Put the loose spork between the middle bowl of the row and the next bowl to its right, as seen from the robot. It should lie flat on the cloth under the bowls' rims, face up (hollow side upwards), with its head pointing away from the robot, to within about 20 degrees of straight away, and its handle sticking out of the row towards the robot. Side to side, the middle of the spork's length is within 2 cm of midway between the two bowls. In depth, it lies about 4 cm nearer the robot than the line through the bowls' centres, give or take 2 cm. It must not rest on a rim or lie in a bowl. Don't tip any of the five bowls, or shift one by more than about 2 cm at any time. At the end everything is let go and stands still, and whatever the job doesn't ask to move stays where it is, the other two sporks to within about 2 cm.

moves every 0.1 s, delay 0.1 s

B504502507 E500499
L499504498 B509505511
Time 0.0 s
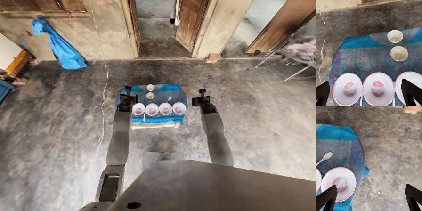C564 R587687359508565576599485502089e580650210 L443680363492561579599514499089e451650211 E500564

L499504498 B513507515
L499502499 B516509517
L500501499 B517509518
B517509518
B517509518
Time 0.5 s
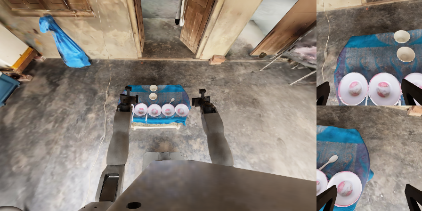C563 R586687362507565576599485504089e581650212 L442681363491561579599514500089e453650212 E500564

B517509518
B517509518
B518509518
B518509518
B518509517
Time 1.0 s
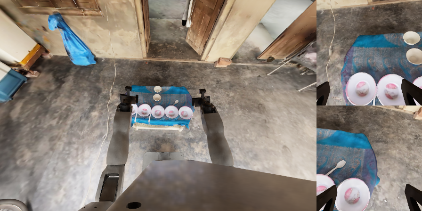C565 R584688360507565576599485504089e580651210 L440681361491561579599514501089e451651210 E500564

B517509517
B517509517
B517509518
B517509518
B518509518
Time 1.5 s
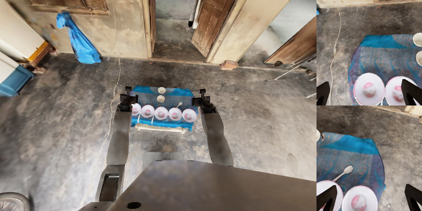C565 R587686354509565576599485502089e579650204 L443680358492561579599514498089e451649207 E500564

B518509518
B518509517
B517510517
B517510517
B517509518
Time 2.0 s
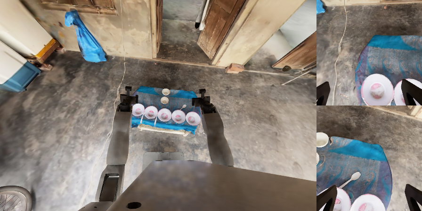C564 R587683359507565576599485504089e582646209 L443676361491561579599514500089e453646209 E500564

B518509518
B518509518
B518509518
B518509518
B517509518
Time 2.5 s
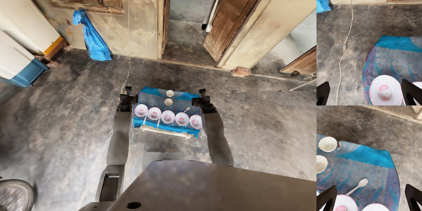C564 R589687359509565576599485502089e581650209 L446681363492561579599514498089e453650212 E500564

B517509517
B517509517
B517509517
B518509518
B518509518
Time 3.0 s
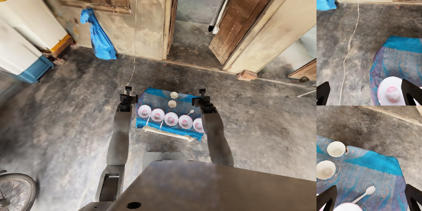C564 R587685358509565576599485501089e579649208 L444679363493561579599514498089e450648212 E500564

B518509518
B518509518
B517509517
B517509518
B517509518
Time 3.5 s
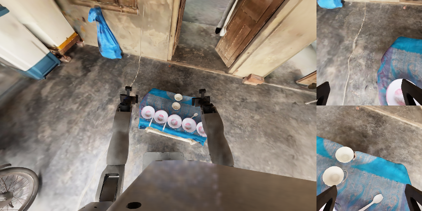C564 R583685360509565576599485502089e575649210 L439679365493561579599514498089e446648213 E500564

B517509518
B518509517
B518509517
B518509517
B518509518
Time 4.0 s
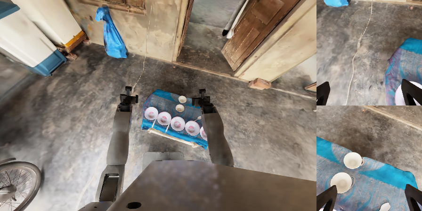C564 R585687364508565576599485503089e579651214 L442681367492561579599514499089e451651215 E500564

B518509518
B517509518
B517509518
B517509518
B518508518
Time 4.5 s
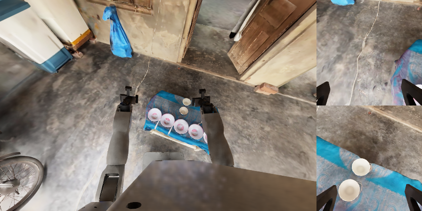C564 R585692359508565576599485503089e579655209 L442686362492561579599514499089e450655210 E500564

B518508517
B518508517
B518509517
B517509518
B517509518
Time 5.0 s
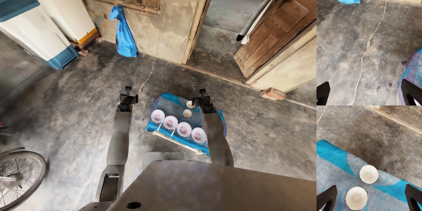C564 R585686358508565576599485503089e580649208 L442680361492561579599514500089e451649209 E500564

B517509518
B518509518
B518509517
B518509517
B518508518
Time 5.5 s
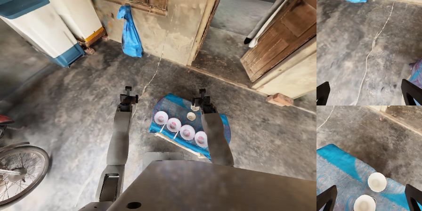C564 R585686357508565576599485502089e578650207 L441680361492561579599514499089e449649209 E500564

B518508518
B518508518
B513506512
B509504507
B505502503
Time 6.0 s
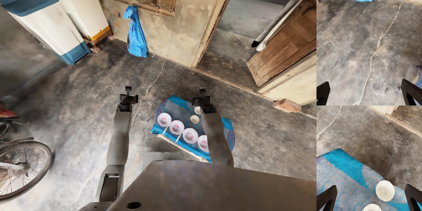C564 R584685362506565576599485505089e582648211 L441679361490561579599514501089e453648210 E500564

hold
hold
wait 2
R504504499500502501500e500500500
R516516496499507504500e498500499
R533535490498514507500e496500498
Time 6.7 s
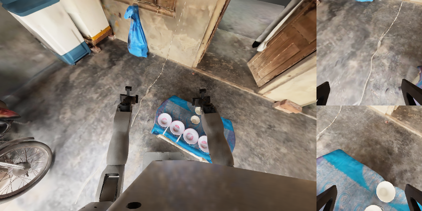C565 R584690355509565576599486501089e577652205 L440683358492561579599514500089e449652206 E500564

R550553481497522509500e495500497
R557568468496527512500e493500496
R561581451494532514500e491500494
R562589433491537514500e491500493
R555592418488539513500e491500493
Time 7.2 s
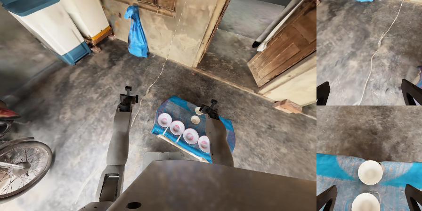C565 R614719341529572563589504455089e575652204 L440683358492561579599514500089e449652206 E500564

R543587408487539513500e491500494
R529578405487537512500e491500494
R516565412488532510500e493500495
R505548429490524507500e494500496
R500528456493514504500e496500498
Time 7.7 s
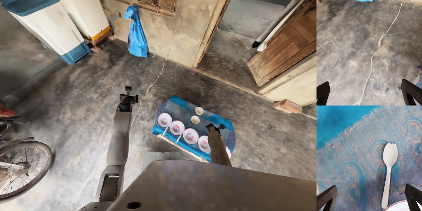C565 R634758296541589521541502409089e572652201 L440683358492561579599514500089e449652206 E500564

R498511484498506502500e498500500
hold
R500498504
R500498502
hold
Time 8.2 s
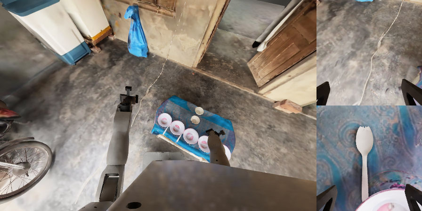C565 R634764287540591513533499406089e571652200 L440683358492561579599514500089e449652206 E500564

hold
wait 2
R512506506500499500487
R523511512499499500487
R534511516499500500489
R537507519
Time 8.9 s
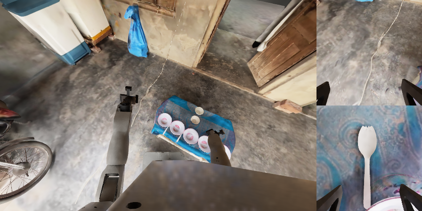C565 R636768289539591513534499406075e574652205 L440683358492561579599514500089e449652206 E500564

R528503514
R519506511500500499493
R513510508500499500493
R511512503
R510510503
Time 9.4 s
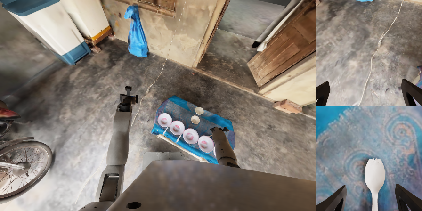C565 R648771296539591514534500406064e583651218 L440683358492561579599514500089e449652206 E500564

R507509502
R505506504
R503504503
R502504503
R502506500
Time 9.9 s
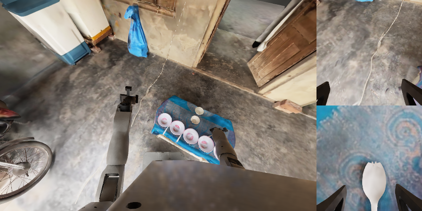C565 R649775296539591514534500406064e585650223 L440683358492561579599514500089e449652206 E500564

R502506500
R502503501
R502501501
R502500501
hold
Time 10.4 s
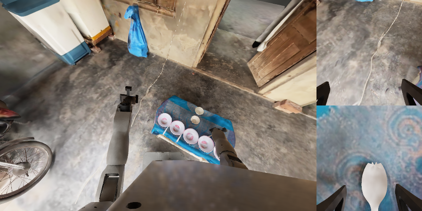C565 R649778296539591514533500406064e586649227 L440683358492561579599514500089e449652206 E500564

hold
R502500500
R502500501
hold
hold
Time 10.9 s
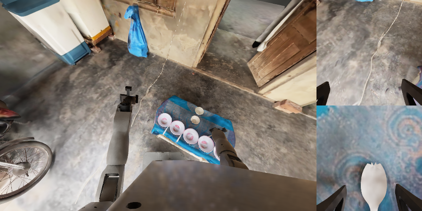C565 R649778296539591514534500406064e586649227 L440683358492561579599514500089e449652206 E500564

hold
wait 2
R503501498500501499495
R506503496500501499495
R505503497499500500492
R503502499499500500492
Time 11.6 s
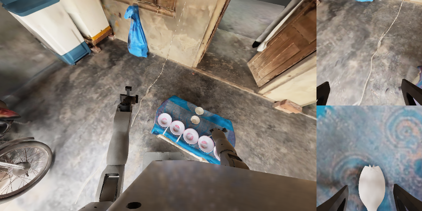C565 R650779296540591513533499406058e587649228 L440683358492561579599514500089e449652206 E500564

R501500501500500500492
R499500502501500500492
R499500500500500500492
R499500499500500500492
R499501499500500500492
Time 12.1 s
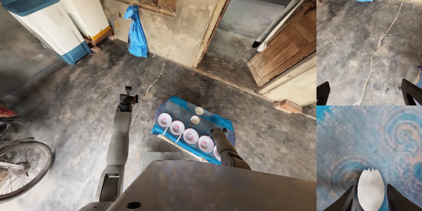C565 R651779296540591514533500406043e588648230 L440683358492561579599514500089e449652206 E500564

R499501499500500500492
R500500500500500500492
R500500499500500500492
R500500500500500500495
R500500500500500500495
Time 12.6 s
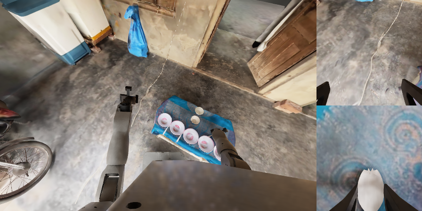C565 R651779296540591514533499406034e588648230 L440683358492561579599514500089e449652206 E500564

R503497501500500500506
R505495501
R513494504
R521494507
R524495506
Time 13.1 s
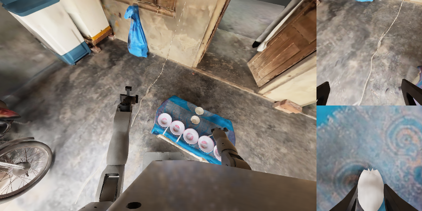C565 R653778297540591513534499406034e589648230 L440683358492561579599514500089e449652206 E500564

R522494510
R515496509
R512497508
R509499504
R508499502
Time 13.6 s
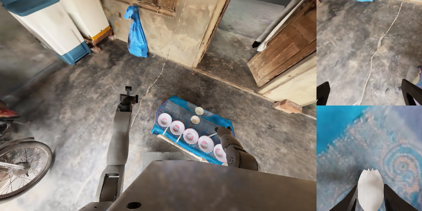C565 R662777300540591514533499406034e595644238 L440683358492561579599514500089e449652206 E500564

R508499503
R508500503
R515498508
R519497510
R517500508
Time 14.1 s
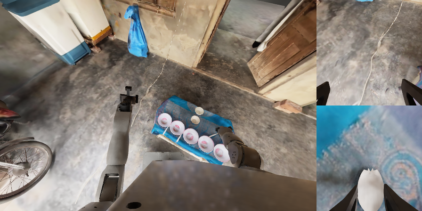C565 R665777300539591513533499406034e598641244 L440682358492561579599514500089e449652206 E500564

R514499507e511495518 L500502500
R507500507501500500514e505499509
R501503499500500500513
R499503497500500500507
R496505496e501500504
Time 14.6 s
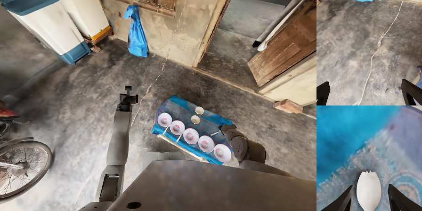C565 R671773304541590514534500406046e602637251 L440681358492561579599514500089e449652206 E500564

R496505497e502497509
R496504501e503496509
R492503506501501501518e499505494
R495500504501500500518
R494499497500500499510e487522463
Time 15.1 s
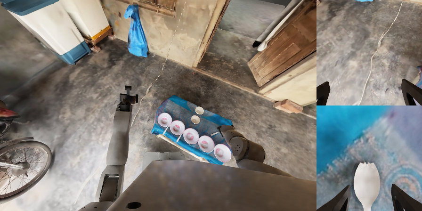C565 R669774304540590514534500406058e601638249 L440681358491561579599514500089e449652206 E500564

R485504487499500499500
R481509483
R481508488500500500500
R484506494
R488503500
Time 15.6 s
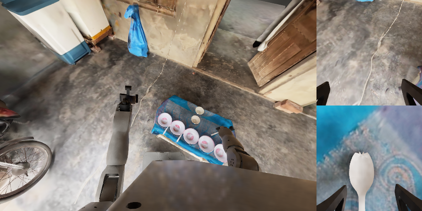C565 R665774299543589513533498406063e595645235 L440681358491561579599514500089e449652206 E500564

R488503501501500500500
R489504498
R487504497500500499500
R484506494 L500502500
R481508495500500500495
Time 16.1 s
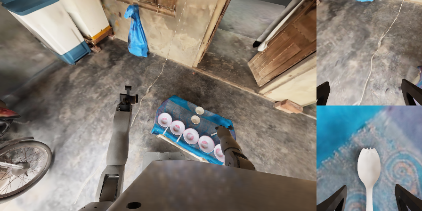C565 R663772300545588515533499406063e592647231 L440681358491561579599514500089e449652206 E500564

R481508495501500500495 L500502500
R483506497501500500492
R484506497500500500495
R487506498 L500502500
R488506498501499500500 L500502500
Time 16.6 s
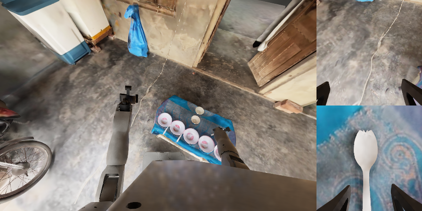C565 R657774297546587515533499405053e588649226 L440681358491561579599514500089e449652206 E500564

R488505499
R488506498 L500502500
R488506499
R489505500500500500500
R491505501500500500495 L500502500
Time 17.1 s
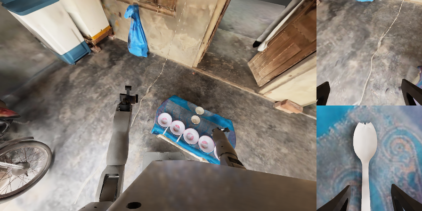C565 R655774296547587516533499406053e586650224 L440681358491561579599514500089e449652206 E500564

R490506500500500501495 L500502500
R491505501 L500502500
R493505500
R494505500
R494505501
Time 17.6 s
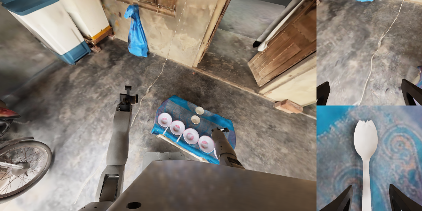C565 R654774296548586516533499406048e585650224 L440681358491561579599514500089e449652206 E500564

R494505501 L500502500
R496503501
R498502500
R499502500 L500502499
R499503499
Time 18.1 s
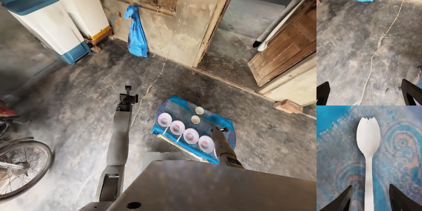C565 R653774297547587516533499406048e585650224 L440681358491561579599514500089e449652206 E500564

R499502500
R499502501
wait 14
R500505501500500500495
R499509502501500500495
R499508502500500500492
R501503504500500500492
R502501503500500500492
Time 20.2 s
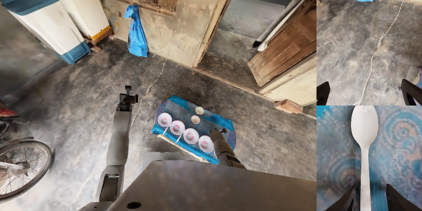C565 R651778295547587515533499406038e585649226 L440681358491561579599514500089e449652206 E500564

R503500503501500499492
R502500502501500499492
R500501501500500500492
R500502500500500500492
R500501500500500500492
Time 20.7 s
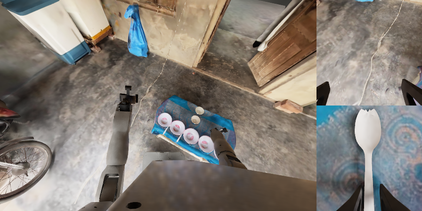C565 R652777296548586516533500406024e585649227 L440681358491561579599514500089e449652206 E500564

R500501501500500500492
R500502500500500500493
R501502500500500500495
R500502500500500500495
R500501501500500500495
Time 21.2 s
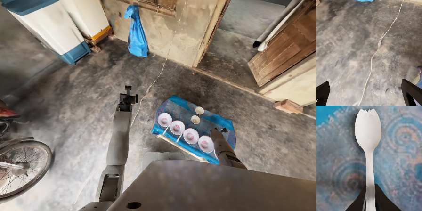C565 R652777296548586516533500406011e585649226 L440681358491561579599514500089e449652206 E500564

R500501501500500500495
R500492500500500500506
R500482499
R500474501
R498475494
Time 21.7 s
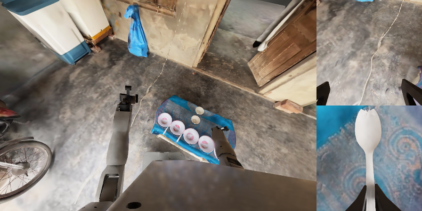C565 R653770299548586517533500406011e584650221 L440681358491561579599514500089e449652206 E500564

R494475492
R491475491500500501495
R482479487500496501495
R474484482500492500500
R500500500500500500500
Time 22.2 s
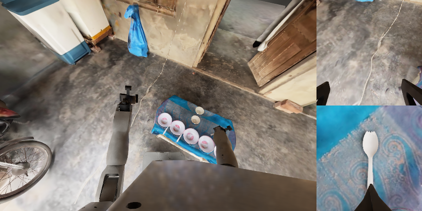C565 R649756297547586519536501407000e580652207 L440681358491561579599514500089e449652206 E500564

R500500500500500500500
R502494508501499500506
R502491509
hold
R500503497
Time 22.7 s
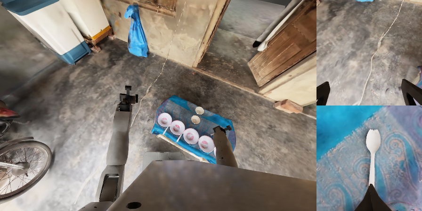C565 R647754297547586521538502407000e578652203 L440681358491561579599514500089e449652206 E500564

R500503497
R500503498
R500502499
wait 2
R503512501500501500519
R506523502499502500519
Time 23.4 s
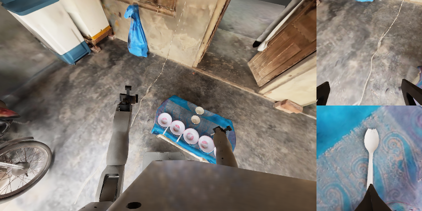C565 R647755296547586520538501407000e578652202 L440681358491561579599514500089e449652206 E500564

R507528502499503500531
R509523508500502499520
R507512509501501499510
R505511507500501499512
R504514505500501500511
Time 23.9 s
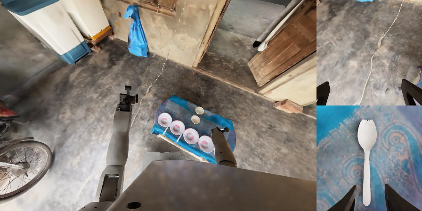C565 R649766295547587517535499406037e581652212 L440681358491561579599514500089e449652206 E500564

R503516500499501500506
R503511503
R502510503
R501508504
R502506504
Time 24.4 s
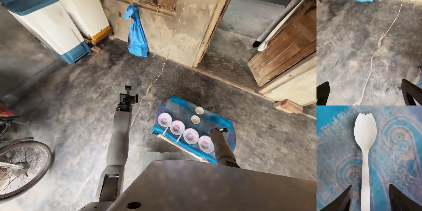C565 R650773295547587516534499406047e583651219 L440681358491561579599514500089e449652206 E500564

R502506503
R502507503
R501505503
R501503503
R501503503
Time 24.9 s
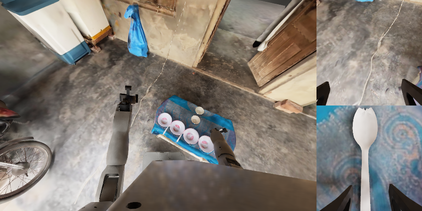C565 R650776296547587516534499406047e584650223 L440681358491561579599514500089e449652206 E500564

R501502503
R501501503
R501500503
R501500502
R502500502
R501501501
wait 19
R502501503
R503502505500501501500
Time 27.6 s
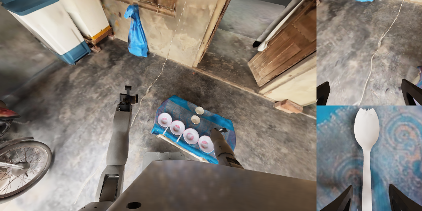C565 R650776296547587516534499406047e584650224 L440681358491561579599514500089e449652206 E500564

R503503506501501501495
R503503505501501501495
R501504501500501500492
R501505498499500500492
R500504499500500500492
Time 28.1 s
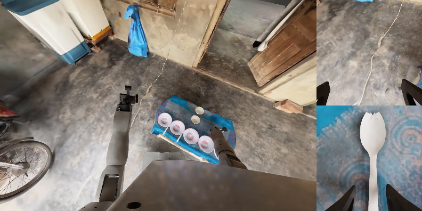C565 R651777299547587517533500406038e585649228 L440681358491561579599514500089e449652206 E500564

R501502499500500500492
R501501499500500500492
R500502498500501501492
R500503498499501500492
R500502499499500500492
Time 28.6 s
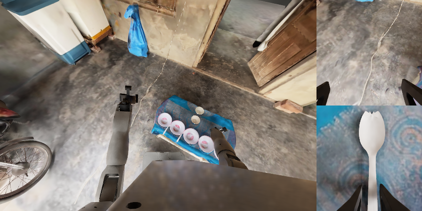C565 R651777298547587517533500406023e585649228 L440681358491561579599514500089e449652206 E500564

R499502500500500500492
R500502499500500500493
R500502499500500500495
R500502500500500500495
R500502500500500500495
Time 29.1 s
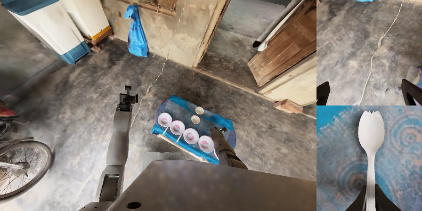C565 R651777298547587516533500406011e585649228 L440681358491561579599514500089e449652206 E500564

R500501500500500500495
R500501499500500500506
R500502500
hold
hold
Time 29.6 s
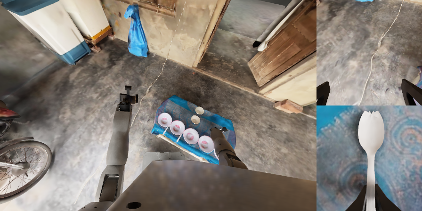C565 R651777299547587517533500406011e585649227 L440681358491561579599514500089e449652206 E500564

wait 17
R499502499
hold
hold
hold
R499492500
R500481500
R500474499
R498474495
R494474493
R491474493
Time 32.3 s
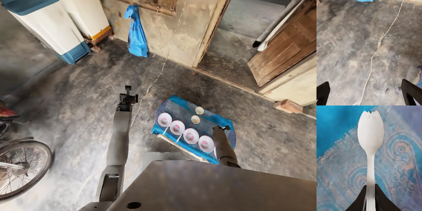C565 R653766300548586516533499406011e583651217 L440681358491561579599514500089e449652206 E500564

R482479487500496501500
R473485481500492501500
R480495481499494500500
R477503478499494500500
R473504477499492500500
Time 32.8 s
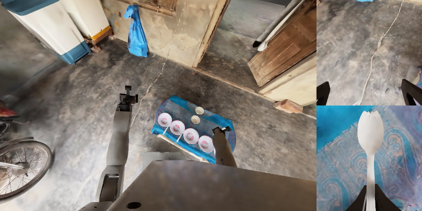C565 R644755293546586520540500408011e577652199 L440681358491561579599514500089e449652206 E500564

R470501481500491500500
R468504477499492501500
R468504475499492501500
R470504475499492500500
R470503476500492500500
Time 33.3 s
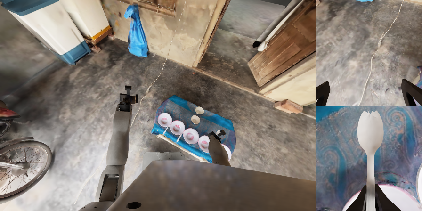C565 R630755284542587527553500415011e573650184 L440681358491561579599514500089e449652206 E500564

R470503477500492500500
R471503477500492500500
R471503476500492500500e502492471
R470502476500492500500e503491471
R472502477499492500500
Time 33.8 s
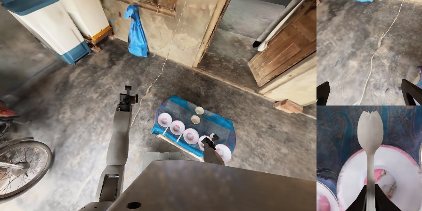C565 R613756274537587533566500425011e571646170 L440681358491561579599514500089e449652206 E500564

R475502477499492500500
R474501478500491500500
R472501479500492500500
R472503477500492500500
R472502478500492500500
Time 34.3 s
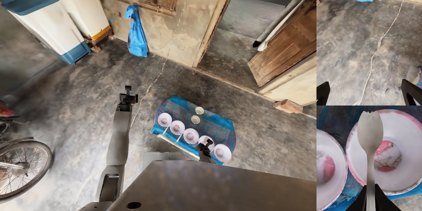C565 R599756264532587538576500435011e571641159 L440681358491561579599514500089e449652206 E500564

R474502479500493500500
R485502486500495500500
R488501489500496499500
R488501491500496499500
R488501491500497500500
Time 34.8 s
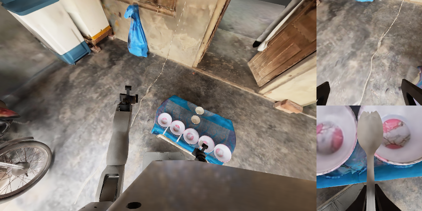C565 R589757256528587540582500443011e571637152 L440681358491561579599514500089e449652206 E500564

R488501492500497500500
R492500494500497500500e506498495
R493502493e506498495
R496501495500498500500
R496501496
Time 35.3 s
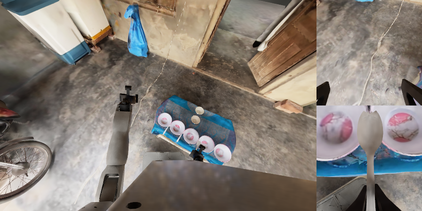C565 R584757253526587542585500448011e572636150 L440681358491561579599514500089e449652206 E500564

R495501496500498499500
R494501496
R496501497
R500501498
hold
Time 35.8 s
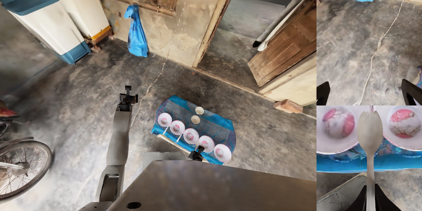C565 R582757252525587542586500449011e572635149 L440681358491561579599514500089e449652206 E500564

hold
hold
hold
hold
hold
R499502500
R500502501
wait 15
R496506488501499501500
R492510477501497501500
R491518470500497500500
R492525467498497500500
R495530481
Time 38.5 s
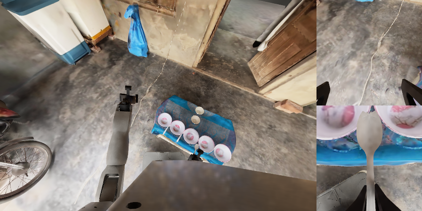C565 R579760244524586544588501452011e573634147 L440681358491561579599514500089e449652206 E500564

R498533493
R504530511
R507526522
R510516530
R514508532
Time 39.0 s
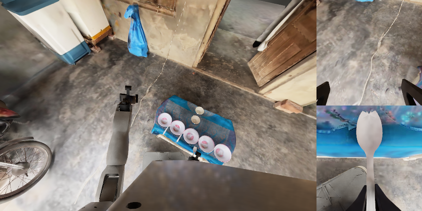C565 R580775242523587543588499453011e572639154 L440681358491561579599514500089e449652206 E500564

R516503531
R516503530
R516503526
R514503525
R511502523
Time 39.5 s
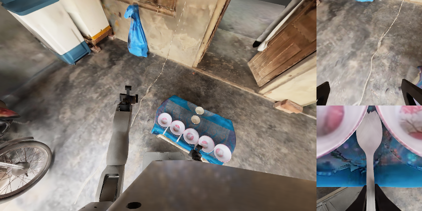C565 R586776256523587544588500453011e574643163 L440681358491561579599514500089e449652206 E500564

R511503520
R507503514
R505503509
R502502504500500500514
R501502501500500500510
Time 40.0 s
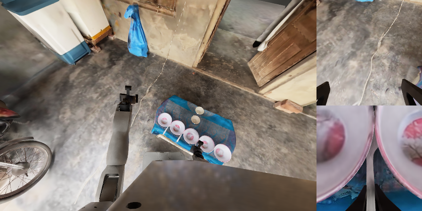C565 R590776264524586545588500453011e576646170 L440681358491561579599514500089e449652206 E500564

R501502500500500500505
R500502499
R500502499
R500502500
R500492498
R498483496
R497476492
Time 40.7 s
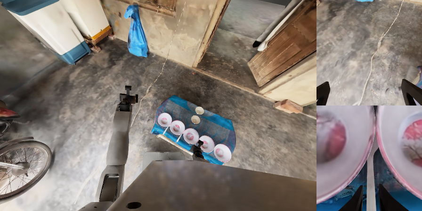C565 R590774265523586545588500453021e576645168 L440681358491561579599514500089e449652206 E500564

R496476487
R495476485
R494476484
R494475484
R494475485
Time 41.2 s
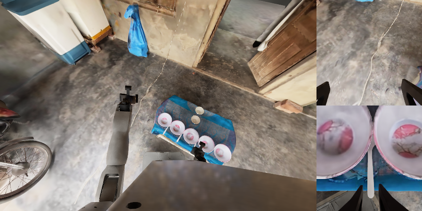C565 R588761260524586545588500453021e577639156 L440681358491561579599514500089e449652206 E500564

R497486490
R499497495
R500502497
hold
hold
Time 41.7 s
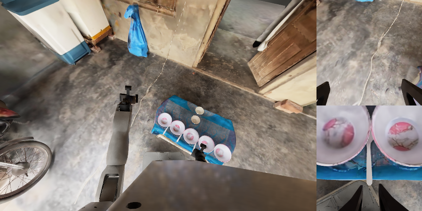C565 R586755256523586544588500453021e577636150 L440681358491561579599514500089e449652206 E500564

hold
hold
hold
hold
hold
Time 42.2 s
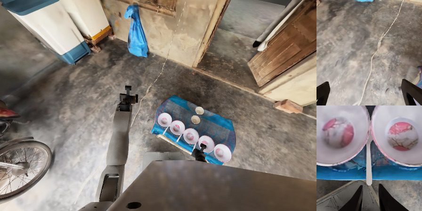C565 R586755256524587544588500453021e577636150 L440681358491561579599514500089e449652206 E500564

hold
hold
hold
hold
hold
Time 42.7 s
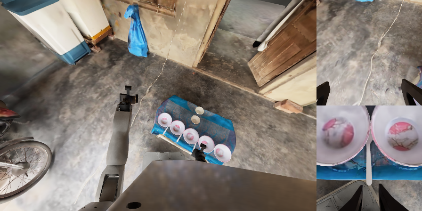C565 R586755256524587544588500453021e577636150 L440681358491561579599514500089e449652206 E500564

hold
hold
hold
hold
hold
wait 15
done
